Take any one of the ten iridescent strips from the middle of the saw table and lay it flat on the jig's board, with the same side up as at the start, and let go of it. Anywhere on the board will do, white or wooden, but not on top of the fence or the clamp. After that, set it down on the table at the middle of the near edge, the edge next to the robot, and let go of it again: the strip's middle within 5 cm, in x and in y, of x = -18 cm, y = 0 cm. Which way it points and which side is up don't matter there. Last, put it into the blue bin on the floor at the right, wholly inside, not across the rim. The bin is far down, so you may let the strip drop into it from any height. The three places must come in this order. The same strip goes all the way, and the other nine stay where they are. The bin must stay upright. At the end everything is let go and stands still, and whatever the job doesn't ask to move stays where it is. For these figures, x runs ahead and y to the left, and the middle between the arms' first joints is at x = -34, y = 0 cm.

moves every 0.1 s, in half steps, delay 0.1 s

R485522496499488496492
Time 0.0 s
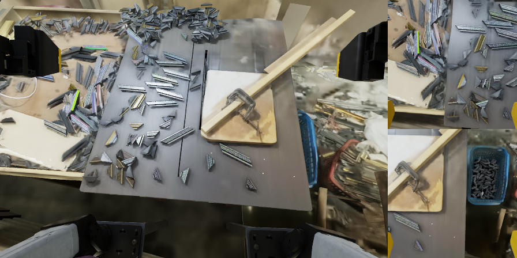C566 R572560298501588547600501496093 L432559304496586551600505501093

R468544491501476494492
R455560487502466489488
R452552490510460488492
R453542496518458487488
R456542501520456487491
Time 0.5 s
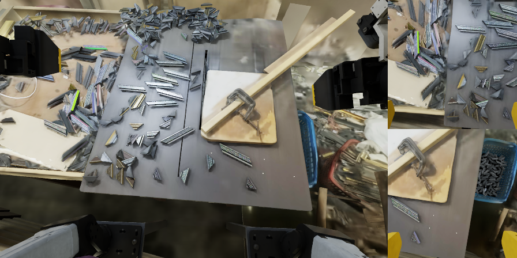C566 R565573295496591542599499511077 L432559304496586551600505501093

R452546502520456487487
R452546504520454487492
R450546504520454489488
R452544506520454489491
R450544506520454489487
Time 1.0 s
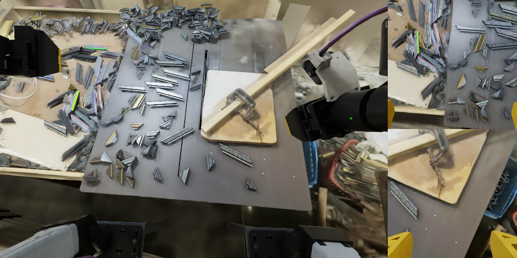C566 R556587292490589544592492538057 L432559304496586551600505501093

R448544506521454491492
R448546504521454491488
R448546504521454491492
R448546504521454493490
R448546506519454493494
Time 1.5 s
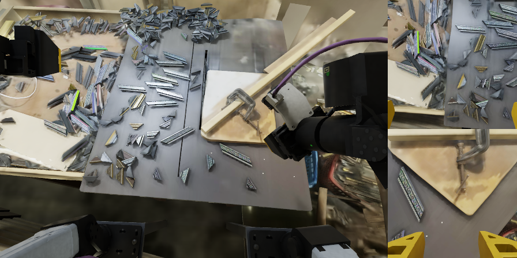C566 R546600290483589543577485562038 L432559304496586551600505501093

R448546506517454493500
R448548506515454493500
R461528508513466496500
R467532509506472497500
R469530509500476498500
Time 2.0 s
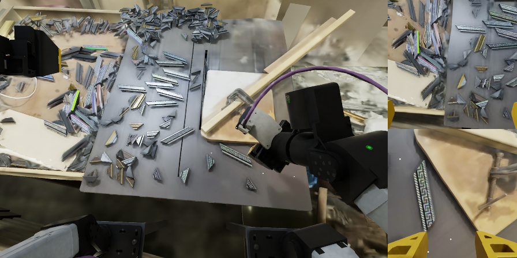C566 R538611289477588541559478578034 L432559304496586551600505501093

R470538503495478497500
R476528500496482499500
R482522501496488501500
R486520502494492501500
R486524500490492500500
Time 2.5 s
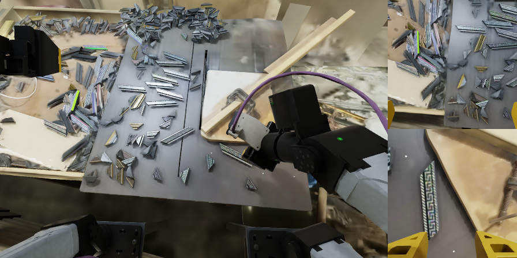C566 R535617289477590536551480584034 L432559304496586551600505501093

R486522498490492500500
R486518498492492501500
R486512502494494501500
R486510502494494501500
R486510502492494501500
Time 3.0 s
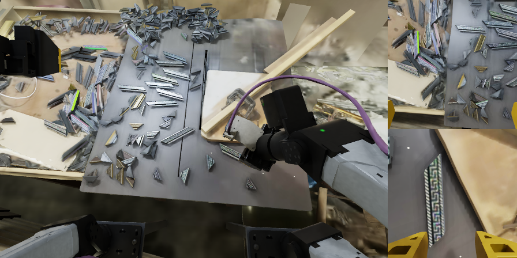C566 R535623288478594528549486586034 L432559304496586551600505501093

R489502506496496503500
R487494508
R487486510503496506500
R487486510503496506500
R487486510503496506500
R487486510503496506500
R487488508503496506500
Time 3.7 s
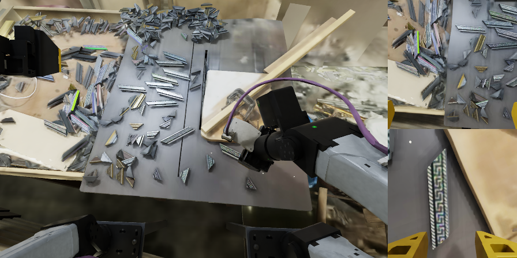C566 R534625288479595525548488587034 L432559304496586551600505501093

R490492504
R494498501
R496498501
hold
hold
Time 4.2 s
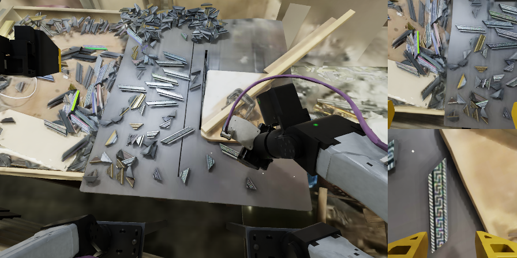C566 R533624289477594525547488587034 L432559304496586551600505501093

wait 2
R502514498495500497500
R503522495493500497500
R505528495491500495500
R506518497
R505518495
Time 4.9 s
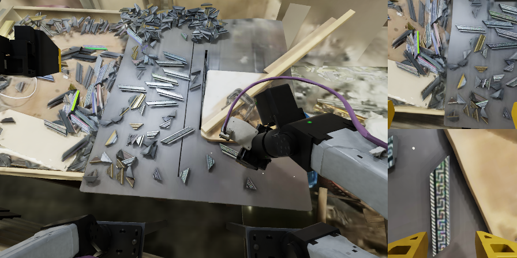C566 R533626289477595522547491588034 L432559304496586551600505501093

R505518495495502497500
R507522493493502497500
R508528489491502495500
R509526491493502497500
R509520491495502497500
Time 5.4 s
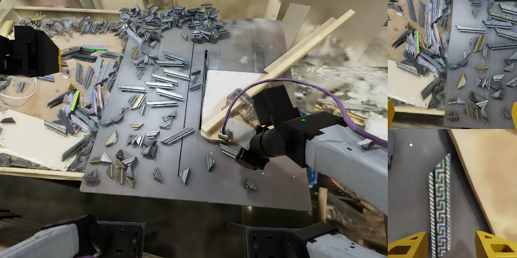C566 R533629289478596519547493588034 L432559304496586551600505501093

R509516491
R508514489
R510514486495502497500
R510514486495502497500
R510514486495502497500
R510514486495502497500
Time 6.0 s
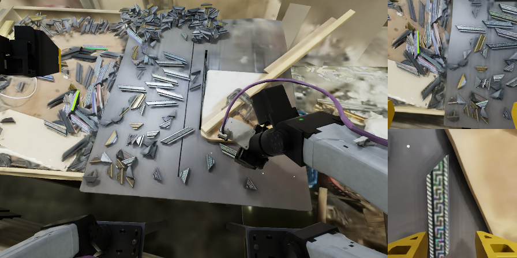C566 R533629289478596520547493588034 L432559304496586551600505501093

R508512489
R505508493
R504504497
R504502499
hold
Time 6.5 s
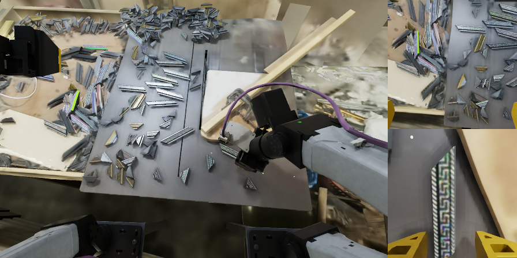C566 R533631287479596517547494588034 L432559304496586551600505501093

hold
R503508495496500499500
R505514493493500497500
R505518491491500495500
R505518491491500495500
R505516491491500497500
R505516493491500497500
R503514493493500497500
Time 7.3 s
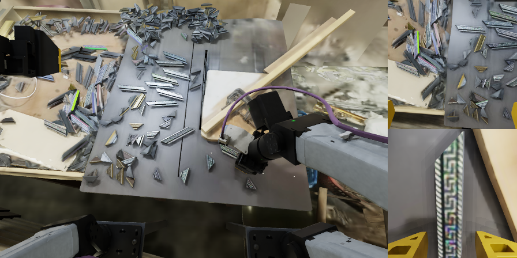C566 R534634286481597512547499588034 L432559304496586551600505501093

R501508496
hold
hold
hold
R502500500500500500466
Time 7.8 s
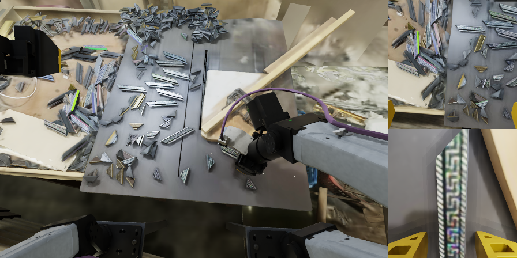C566 R534636285481598510547500588034 L432559304496586551600505501093

R502500500500500500466
R502500498500500500482
R500500498498500500482
R500500498500500500482
R500478500511496502490
R500456500521492505490
R502440510525480506490
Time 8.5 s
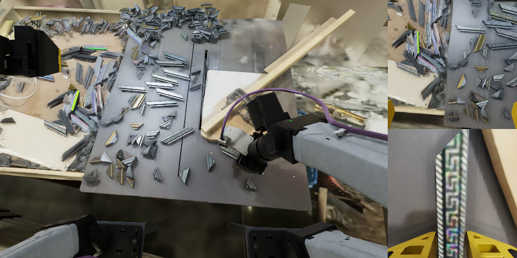C566 R534635285481598511546499589019 L432559304496586551600505501093

R500432522527470504490
R502448536514462498490
R500456553505456495490
R498466565501456496490
R499480557496458499490
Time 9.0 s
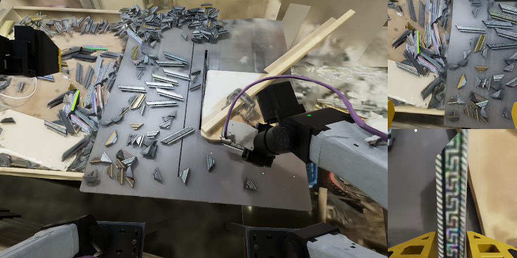C566 R535626292479596519530488595019 L432559304496586551600505501093

R498488539494464501490
R493488519494472503490
R490486516495480505490
R491486518495484507490
R491486522495488507490
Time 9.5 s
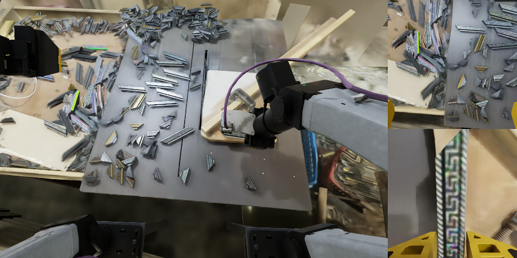C566 R536626299480597514513489598019 L432559304496586551600505501093

R491486520497490507490
R491486518497490507490
R491486518497490509490
R493488519497492509490
R492488513497494509490
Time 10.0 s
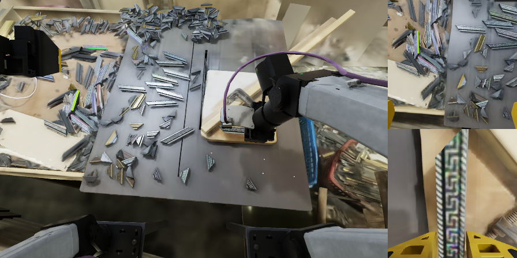C566 R536626303480597512508489599019 L432559304496586551600505501093

R491488508497496509490
R488486502497496509490
R488486502495498509490
R490486502495498509490
R490486504497498509490
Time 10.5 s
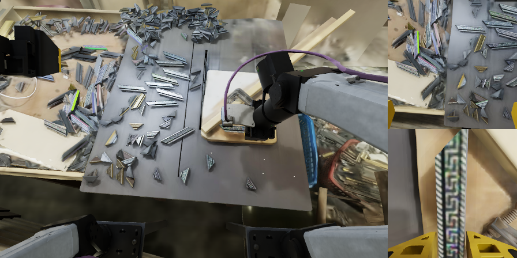C566 R536626304480597512506489599019 L432559304496586551600505501093

R492490501497498507490
R494496499
R495498497
hold
hold
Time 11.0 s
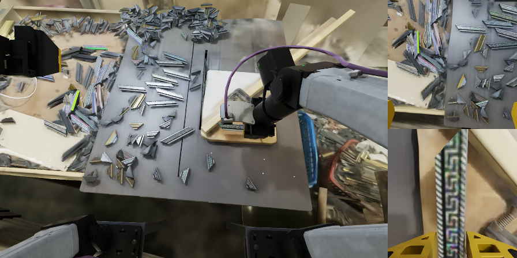C566 R535625305476597510506491599019 L432559304496586551600505501093

hold
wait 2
R506520497493500497490
R509538494487500496490
R511540494485500496490
R509532494489500498490
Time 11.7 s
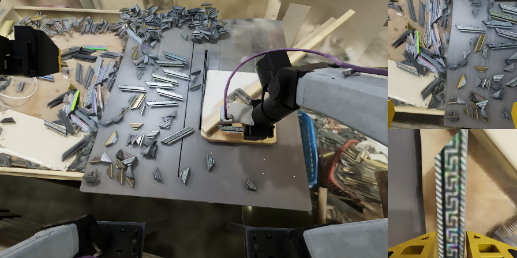C566 R535628304477597505506496600019 L432559304496586551600505501093

R506518497493500497490
R502510500
R502508500
R502504500500500498524
R502502500500500498524
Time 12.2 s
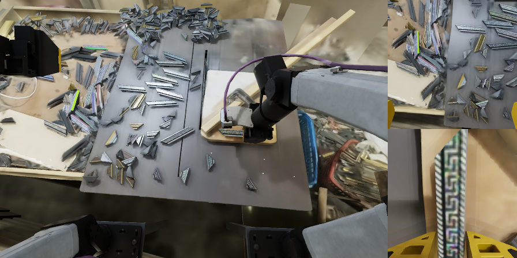C566 R536631303478597501506500600021 L432559304496586551600505501093

R502502500500500500520
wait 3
R501478508510500500500
R499452516521500503500
R499454516521500503500
R498458514518500501500
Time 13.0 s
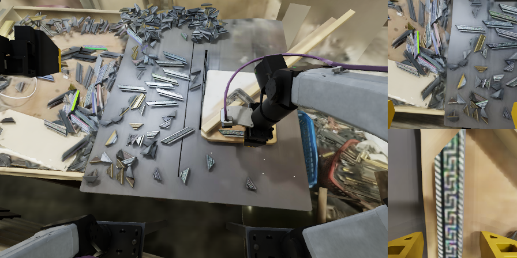C566 R536630304477597503505498600042 L432559304496586551600505501093

R499476508510500500500
R501486504506500501500
R501488504506500501500
R501486504506500501500
R501488504506500501500
R501490504
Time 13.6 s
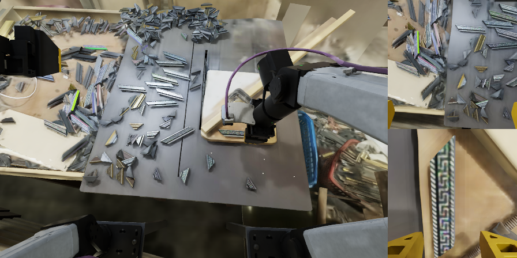C566 R535627305477597507505494600042 L432559304496586551600505501093

R500494502
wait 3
R501512496496502499500
R501520494493500497500
R503526491489500498500
R502532489488500498500
R502538488485500496500
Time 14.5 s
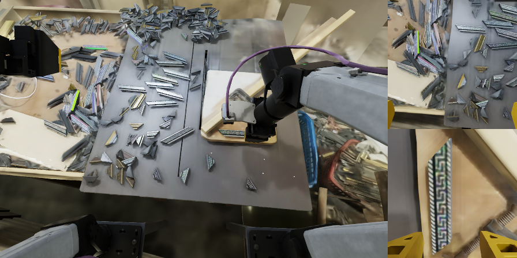C566 R536625305476597509505492600042 L432559304496586551600505501093

R502540488485500496500
R502540488485500496500
R502536488487500496500
R502530489489500498500
R501526492489500498500
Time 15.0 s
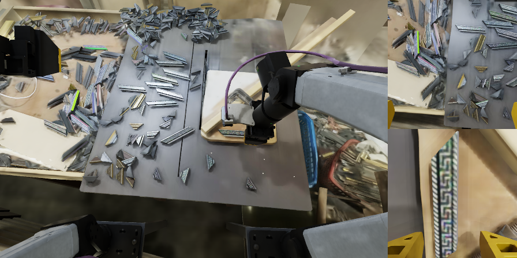C566 R536629304477597505505496600042 L432559304496586551600505501093

R501524492491500497500
R501524492491500497500
R501522492491500497500
R501520492491500497500
R501512494
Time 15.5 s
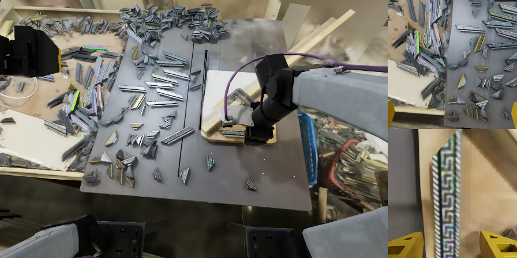C566 R536631304477597502505499600042 L432559304496586551600505501093

R502504498
hold
hold
R500500498500500500460
R500500498500500500460
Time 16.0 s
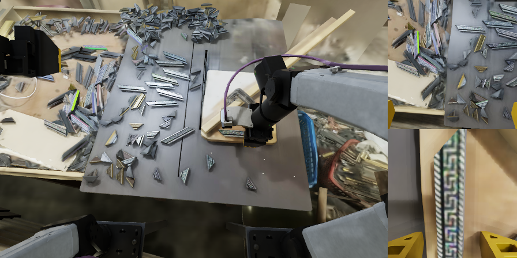C566 R536632303478597501505500600031 L432559304496586551600505501093

R502500498500502500481
R502500498500502500482
R502500498500500500482
R500500498500500500482
R491480491508500501490
R481458485516502501490
R465458469519504503490
R448458464519504503490
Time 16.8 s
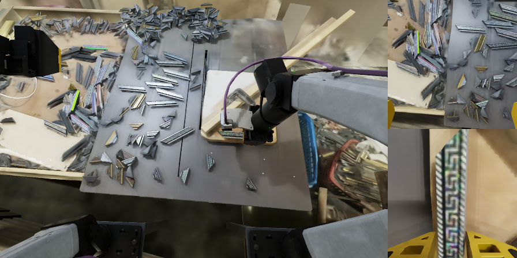C566 R535631301478597503505499600019 L432559304496586551600505501093

R439472463515506506490
R439484463511508506490
R440486465511510506490
R438484467513510508490
R436482470514510510490
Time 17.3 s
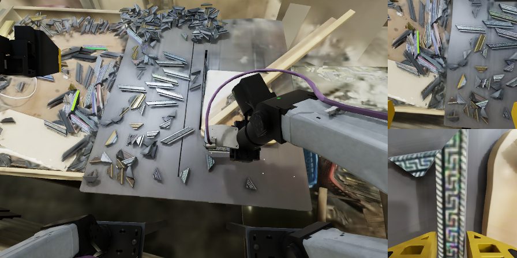C566 R523628289476597505503496600019 L432559304496586551600505501093

R434482470514508510490
R434484470512508512490
R434486468510508513490
R450506470503510506490
R461522474496512501490
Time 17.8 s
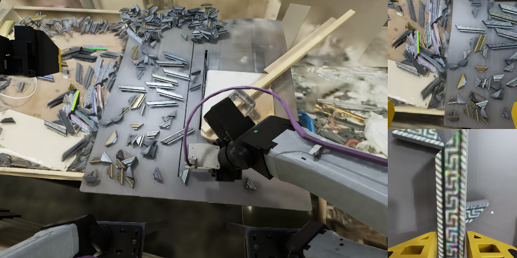C566 R512629278473596506502494600019 L432559304496586551600505501093

R478518489498512500490
R491526497495510497490
R500528502495508493490
R499526504497506492490
R499520504497504494490
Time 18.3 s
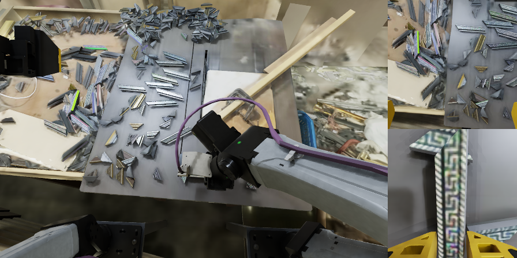C566 R509634274476597502505500600019 L432559304496586551600505501093

R499512504
R498510502
R499506504499502496538
R499506504501502496538
R499504504502502498529
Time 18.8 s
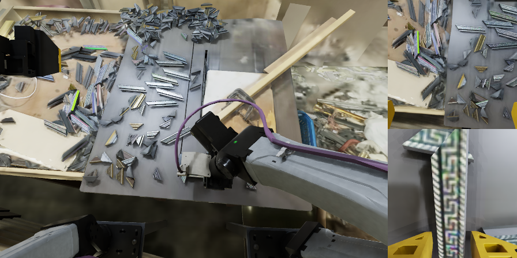C566 R509636274477597500506501600041 L432559304496586551600505501093

R500500500500500500500
R500500500
hold
hold
R500500502500500500460
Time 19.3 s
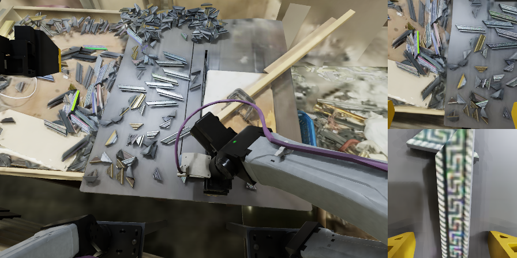C566 R509636273477597499506502600055 L432559304496586551600505501093

R500500502500500500460
R500500502500500500463
R500500500500500500480
R500500500500500500482
R500500500500500500482
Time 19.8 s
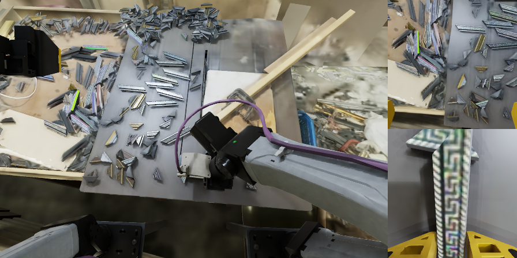C566 R509636273477597499506502600020 L432559304496586551600505501093

R500500500500500500482
R502486498
R505472495
R519472483502500502490
R534474470
R534486470505500503490
R530500473
R516508487
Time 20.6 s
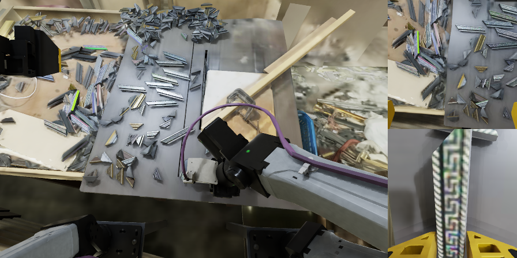C566 R513634269477597500506501600020 L432559304496586551600505501093

R508510499
R499504508505500503490
R497502509507500503490
R496498511507500503526
R496498511507500503526
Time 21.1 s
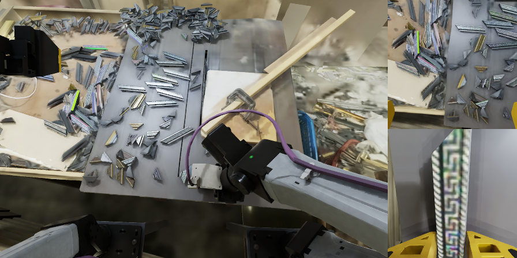C566 R515636266479598498506503600021 L432559304496586551600505501093

R496498511507500503521
R498500511505500503500
R498500511
R497500509
R491474518514500510500
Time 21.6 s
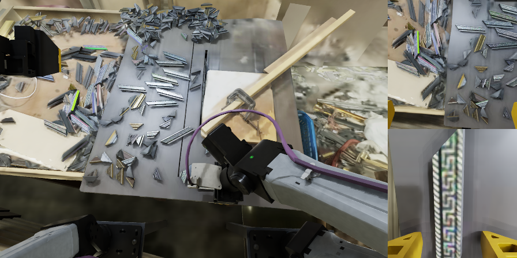C566 R515636267477597499506503600044 L432559304496586551600505501093

R482448525523500519500
R483450521521500517500
R486462516514500512500
R495486505505500503500
R498494500
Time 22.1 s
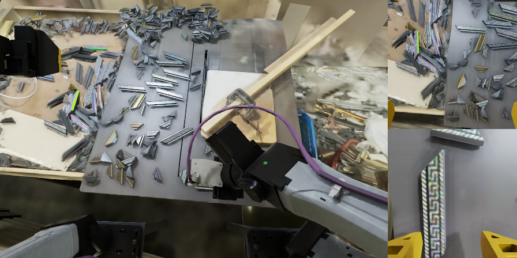C566 R513630270470595509506493600044 L432559304496586551600505501093

R498494500
R498494500
R498494500
R498494500
R498494500
R498494500
R498494500
R498494500
R498496500
R498496500
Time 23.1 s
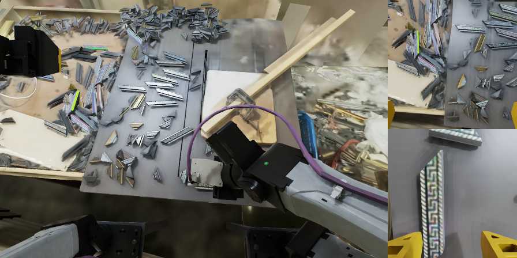C566 R513630270470595510506492599044 L432559304496586551600505501093

R496496501
R494494511498514502500
R493492519496530501500
R492492528494544501500
R495496529491552497500
R499502529489556496500
R501506528489560496500
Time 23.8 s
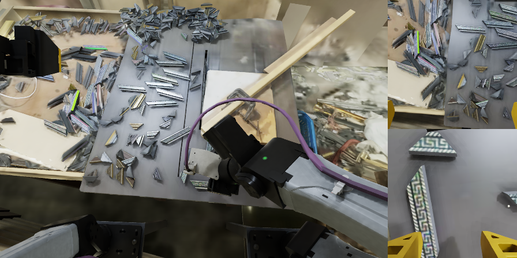C566 R511627274470594513523494597044 L432559304496586551600505501093

R503506528489560496500
R503506528489562498500
R501506530489562498500
R501508530491562497500
R501510530491562497500
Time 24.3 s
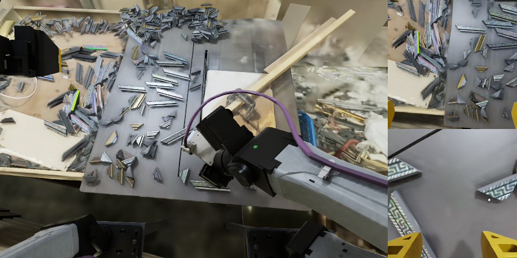C566 R511626279475595518554499584044 L432559304496586551600505501093

R503510530491562497500
R503510532493562497500
R501510532493562497500
R503512532495562497500
R503514530495560497500
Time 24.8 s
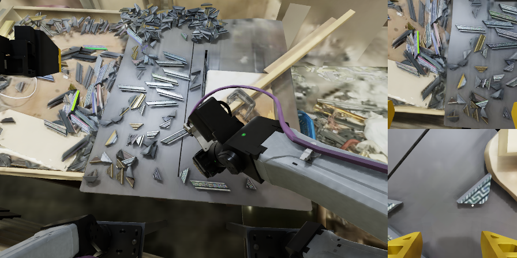C566 R510626284481596522579502561044 L432559304496586551600505501093

R503514530496560499500
R503514530496560499500
R503516530498558498500
R504516526498554498500
R505516521499548496500
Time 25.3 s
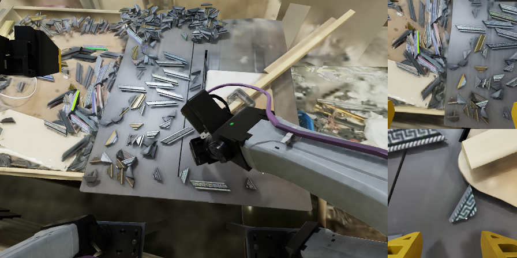C566 R509626288487596525595505532044 L432559304496586551600505501093

R505516521499544496500
R504516522499542496500
R504516522499542496500
R507516515499532496500
R508516509501520494500
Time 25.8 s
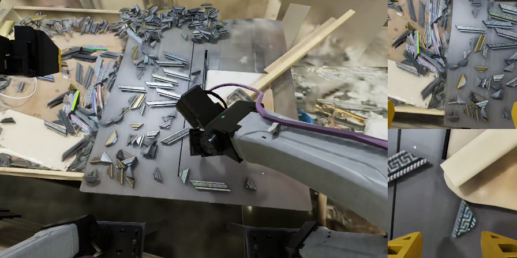C566 R508627292491596527599507508044 L432559304496586551600505501093

R509516505501512494500
R509516503501508492500
R509516503499506492500
R508516501499506492500
R506514501499504494500
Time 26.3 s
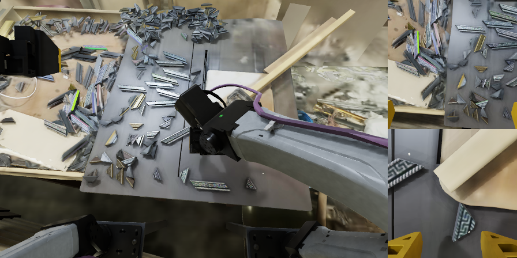C566 R509627292493596528600506503044 L432559304496586551600505501093

R503506504
hold
hold
hold
hold
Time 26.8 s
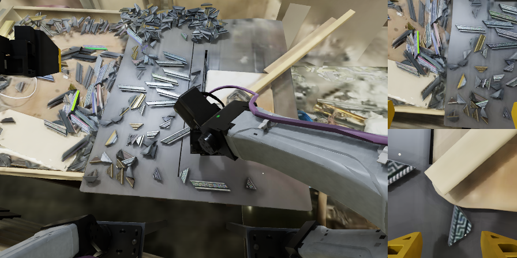C566 R509629293496596528600504501044 L432559304496586551600505501093

R502512498497500496500
R503522493493500495500
R507528491493500493500
R505518493495500497500
R503514495495500497500
R503516493
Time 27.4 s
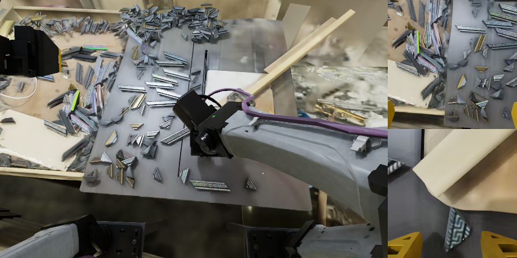C566 R510632292499597525600501501044 L432559304496586551600505501093

R505520493493500495500
R505520493495500495500
R505520493495500495500
R503514495
R502508498
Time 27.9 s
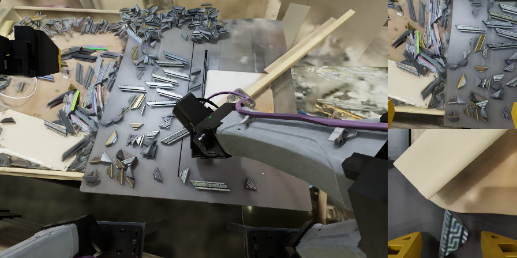C566 R511635291502598521600498501044 L432559304496586551600505501093

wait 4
R501502496
R501502496
R501502496
R504502497
R504502497
R504502497
R504502497
R504502497
R504502497498500500460
R504502497498500500460
R502502498498500500478
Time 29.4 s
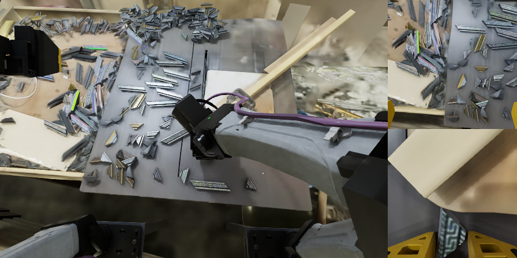C566 R511636291503598521600497501021 L432559304496586551600505501093

R500502498498498500481
R500500498498498500481
R500500498498498500481
R498488488
R498476478
R499476458498496502490
R502476435499494504490
R501482441
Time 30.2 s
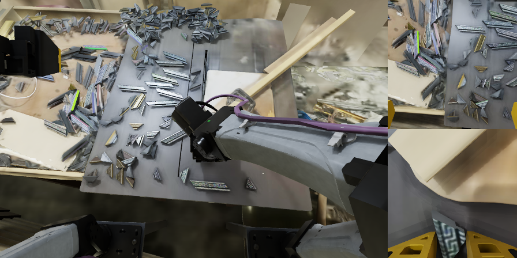C566 R511635287502598521600497503020 L432559304496586551600505501093

R499490458
R497498480
R496502490
R494498499503502506490
R492496499503502506490
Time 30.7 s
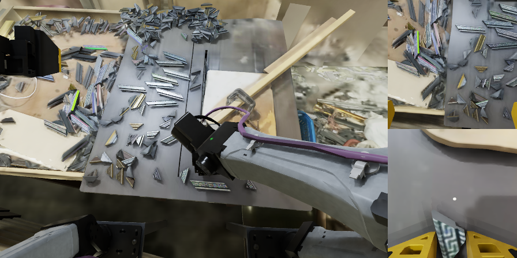C566 R512636281503598519600496505020 L432559304496586551600505501093

R494498499501502504523
R494498499501502504523
R494498499501502504520
R491498497
R491498497
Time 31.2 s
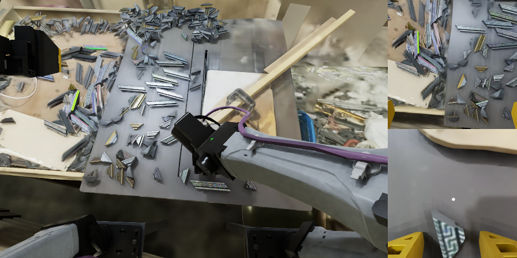C566 R512636281503598520600496504041 L432559304496586551600505501093

R493498497
R485474505508500513500
R478450512515500520500
R480442503515488520500
R483442497515476518500
R490462487510462511500
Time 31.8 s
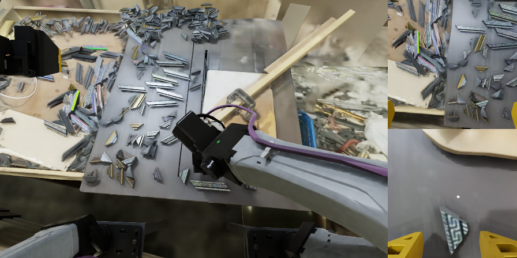C566 R511631281497597525600502505042 L432559304496586551600505501093

R493478483505450503500
R491484483504444501500
R490484485504440501500
R492482485504440501500
R490482487504440501500
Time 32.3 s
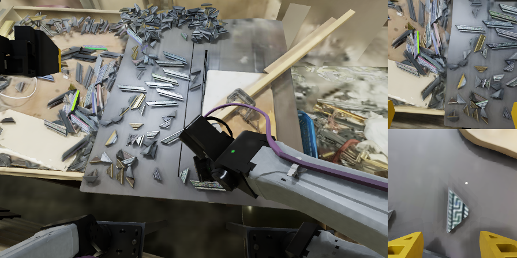C566 R512629278491596525595501531042 L432559304496586551600505501093

R492484485504440501500
R493486483504438501500
R493488483506438501500
R493488485506438501500
R493488485506440501500
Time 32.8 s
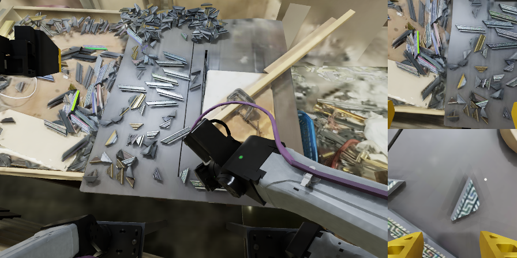C566 R512629275485597521579498561042 L432559304496586551600505501093

R493488485507440503500
R495488485507440503500
R495488485507440505500
R494488487507440505500
R494488487507440505500
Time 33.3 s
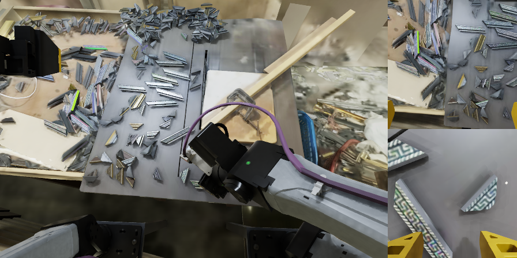C566 R512629273481597517554496584042 L432559304496586551600505501093

R493488485507440505500
R493488483507440507500
R495488483507440507500
R495488483509440507500
R494488487507456507500
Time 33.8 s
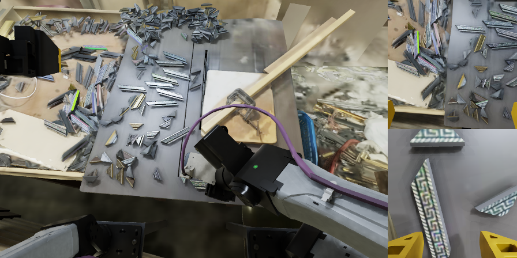C566 R512629270476596513523493597042 L432559304496586551600505501093

R492488491503470508500
R491488495501482508500
R491488497499490508500
R494488499499494508500
R494488499499494508500
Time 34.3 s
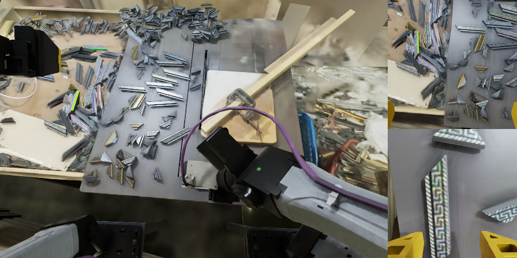C566 R512629269474596511509491599042 L432559304496586551600505501093

R494490499499496506500
R495492497
R498496498
hold
hold
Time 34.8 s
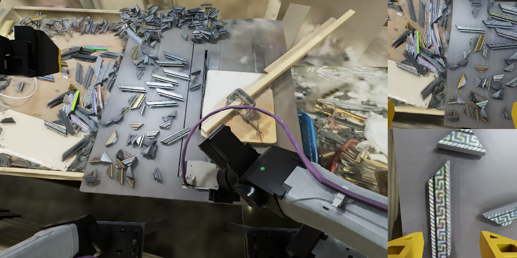C566 R511628269471595510507491599042 L432559304496586551600505501093

hold
R504510497497500494500
R505520495493500493500
R507528493490500489500
R507526493490500489500
R507524493492500491500
R507520495492500491500
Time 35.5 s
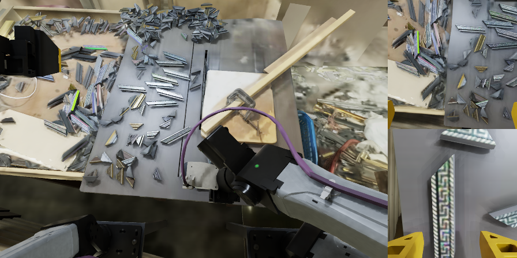C566 R512630268474596507507495600042 L432559304496586551600505501093

R507524493492500491500
R509526492490500489500
R509526492490500489500
R509524492492500491500
R505518495495500493500
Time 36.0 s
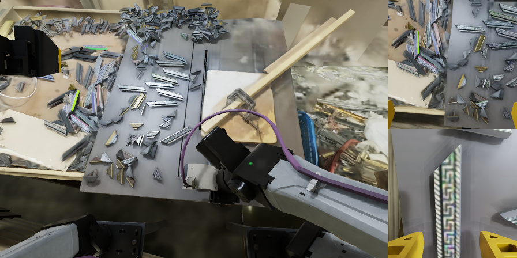C566 R513634267478597503507498600042 L432559304496586551600505501093

R504512497497500494500
R504512497
R504510497
R504510497
R504510497
R502508500
R502504500
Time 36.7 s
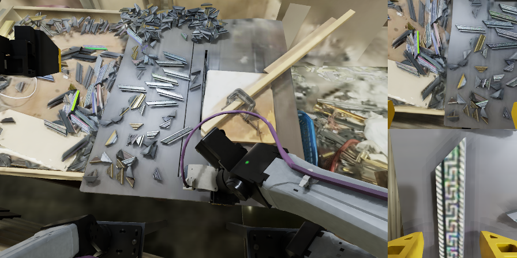C566 R513635266479598501507500600042 L432559304496586551600505501093

hold
hold
hold
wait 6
R498500502500502500460
R498500502500502500460
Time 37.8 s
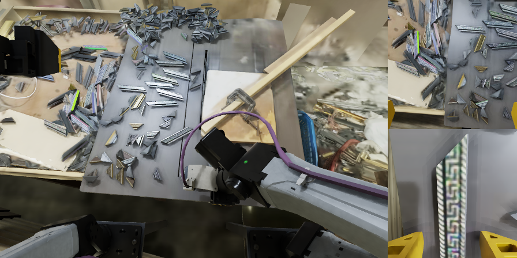C566 R513635266480598501507501600031 L432559304496586551600505501093

R498500502500500500481
R498500502500500500482
R498500502500500500482
R498500500500500502482
R498474502510502513490
R498450502522502523490
R507430507531506531490
R523430506534512533490
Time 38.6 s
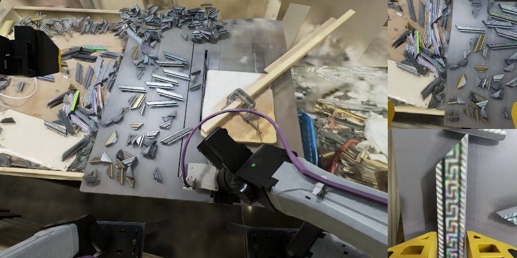C566 R512630268473596508507493600019 L432559304496586551600505501093

R547452513527522526490
R563472516522530521490
R574490520514538514490
R577498522510540511490
R577506524501542506490
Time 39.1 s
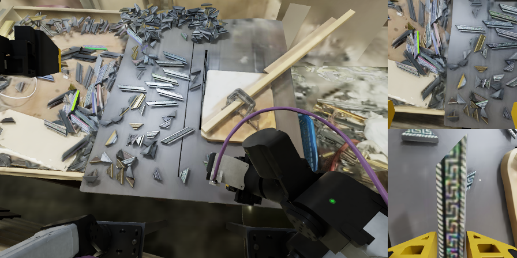C566 R523619273462586534529476593019 L432559304496586551600505501093

R577510524496544503490
R573514523490542502490
R571512523488542504490
R569510525485540505490
R566504530483540505490
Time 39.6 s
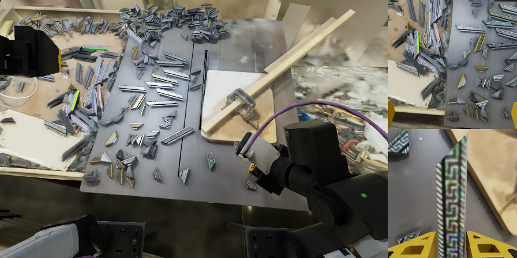C566 R540619279476587544559477577019 L432559304496586551600505501093

R565494536483538507490
R563488540485536508490
R539490526491522509490
R539490526494520511490
R545494527490522512490
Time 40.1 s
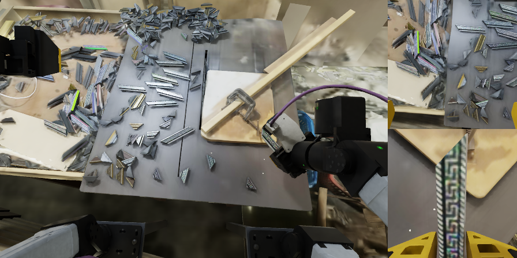C566 R555621285488592536579487560019 L432559304496586551600505501093

R543494527490522512490
R548494531492520511490
R550494530494520513490
R556496531492522513490
R560496535494520513490
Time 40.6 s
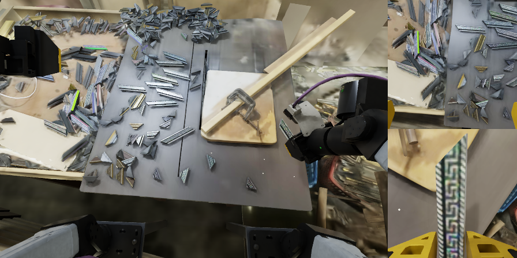C566 R568621291491595531590494544019 L432559304496586551600505501093

R559494537496518513490
R558494535496516513490
R558496535498516512490
R558496535498514512490
R556498531498514512490
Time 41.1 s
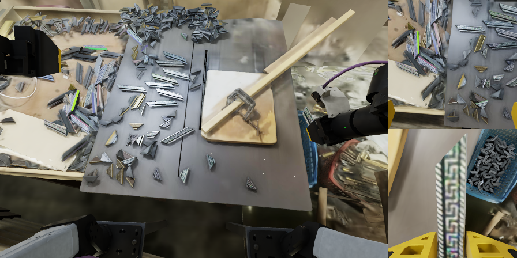C566 R584620299493596529596499528019 L432559304496586551600505501093

R558498533500512512490
R560498533502510512490
R558500533502510512490
R558500535504508512490
R558500535504508512490
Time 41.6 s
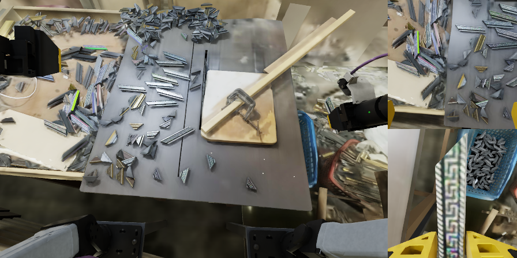C566 R599620307495596529599501516019 L432559304496586551600505501093

R556500533504506512490
R558500533506506509490
R558502533508506509490
R556502531508504509490
R560502535508504509490
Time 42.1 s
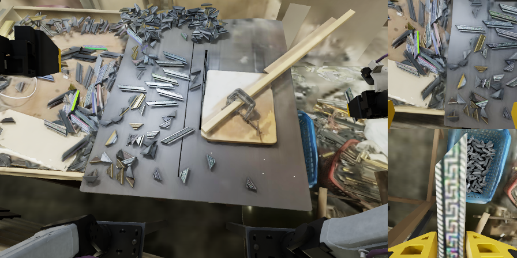C566 R614620315497595532600501508019 L432559304496586551600505501093

R561504537507504507490
R558504535509502507490
R558506533509502507490
R560506535511502506490
R560506535511502504490
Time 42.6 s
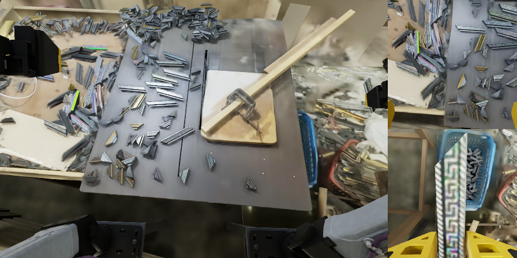C566 R630620322500593536600499502019 L432559304496586551600505501093

R552506532511500504490
R545506529509498505490
R526506520507496507490
R512508512505496507490
R501510506505496507490
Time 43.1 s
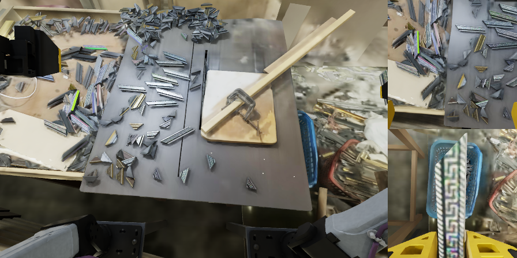C566 R642620328504592540600497498019 L432559304496586551600505501093

R499508504505496507490
R497510505505496507490
R499508504505496507532
R497508505505496507532
R497508505505496507526
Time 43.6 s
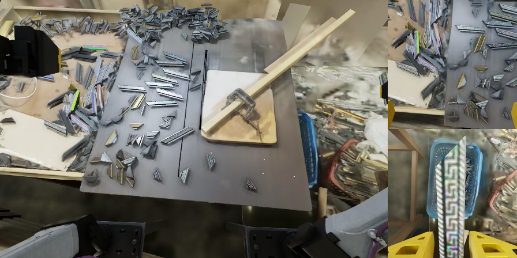C566 R642620328503592540600497498037 L432559304496586551600505501093

R494510503503496508500
R496508503503496506500
R496506503
R496502501
R500464502505498495500
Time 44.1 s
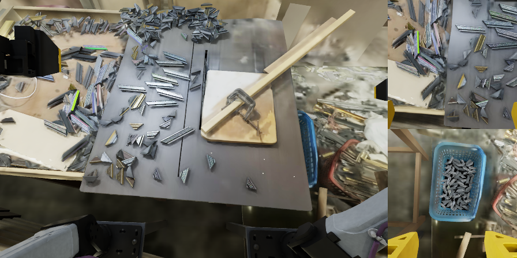C566 R642621329500591542600500500050 L432559304496586551600505501093

R505430503510500488500
R505430503510500488500
R505434503510500488500
R505436503508500489500
R505440503509500491500
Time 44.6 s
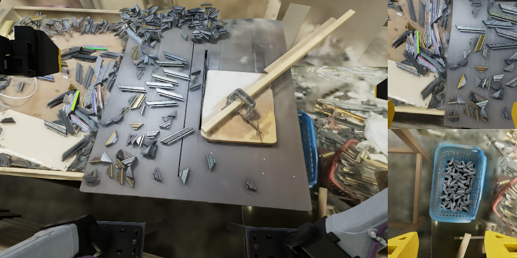C566 R642620329500590543600500500050 L432559304496586551600505501093

R504442501509500491500
R504444501509500491500
R502450502507502491500
R502466500505502493500
R502488500
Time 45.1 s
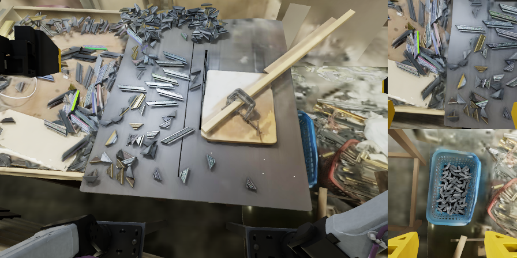C566 R642613329503589546600496501050 L432559304496586551600505501093

R500508498
R500516498
R500516498
R500516498
R500516498
R500516498
R500512500
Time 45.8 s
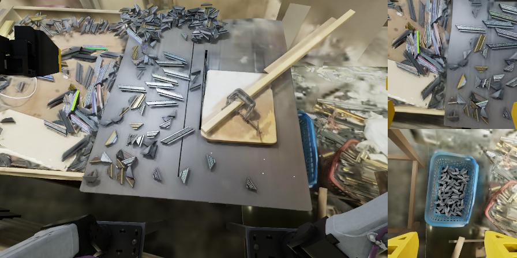C566 R642611329504588547600495501050 L432559304496586551600505501093

R502510500
R502508502
R502508502
R502506502
R502506502
R502506500
R500506500
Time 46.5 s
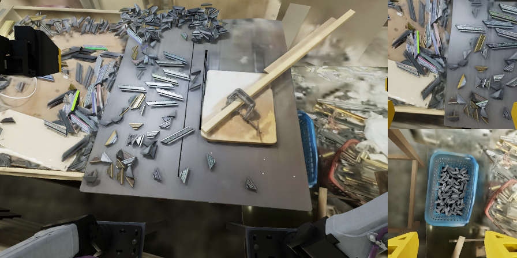C566 R642612329505588547600495500050 L432559304496586551600505501093

R500506500
R500506500
R500506500
R500506500
R500506500
R500506500
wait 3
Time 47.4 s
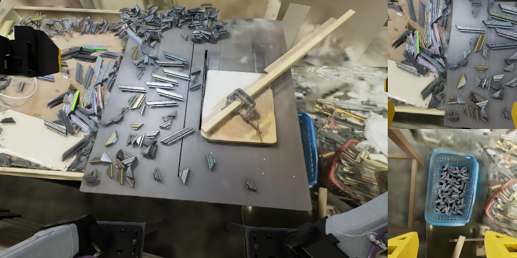C566 R642613329504589546600495500050 L432559304496586551600505501093

hold
hold
hold
hold
hold
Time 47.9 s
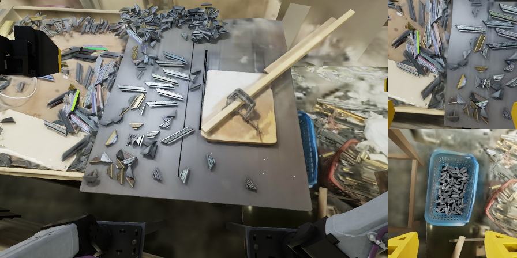C566 R642613329504589546600495500050 L432559304496586551600505501093

done
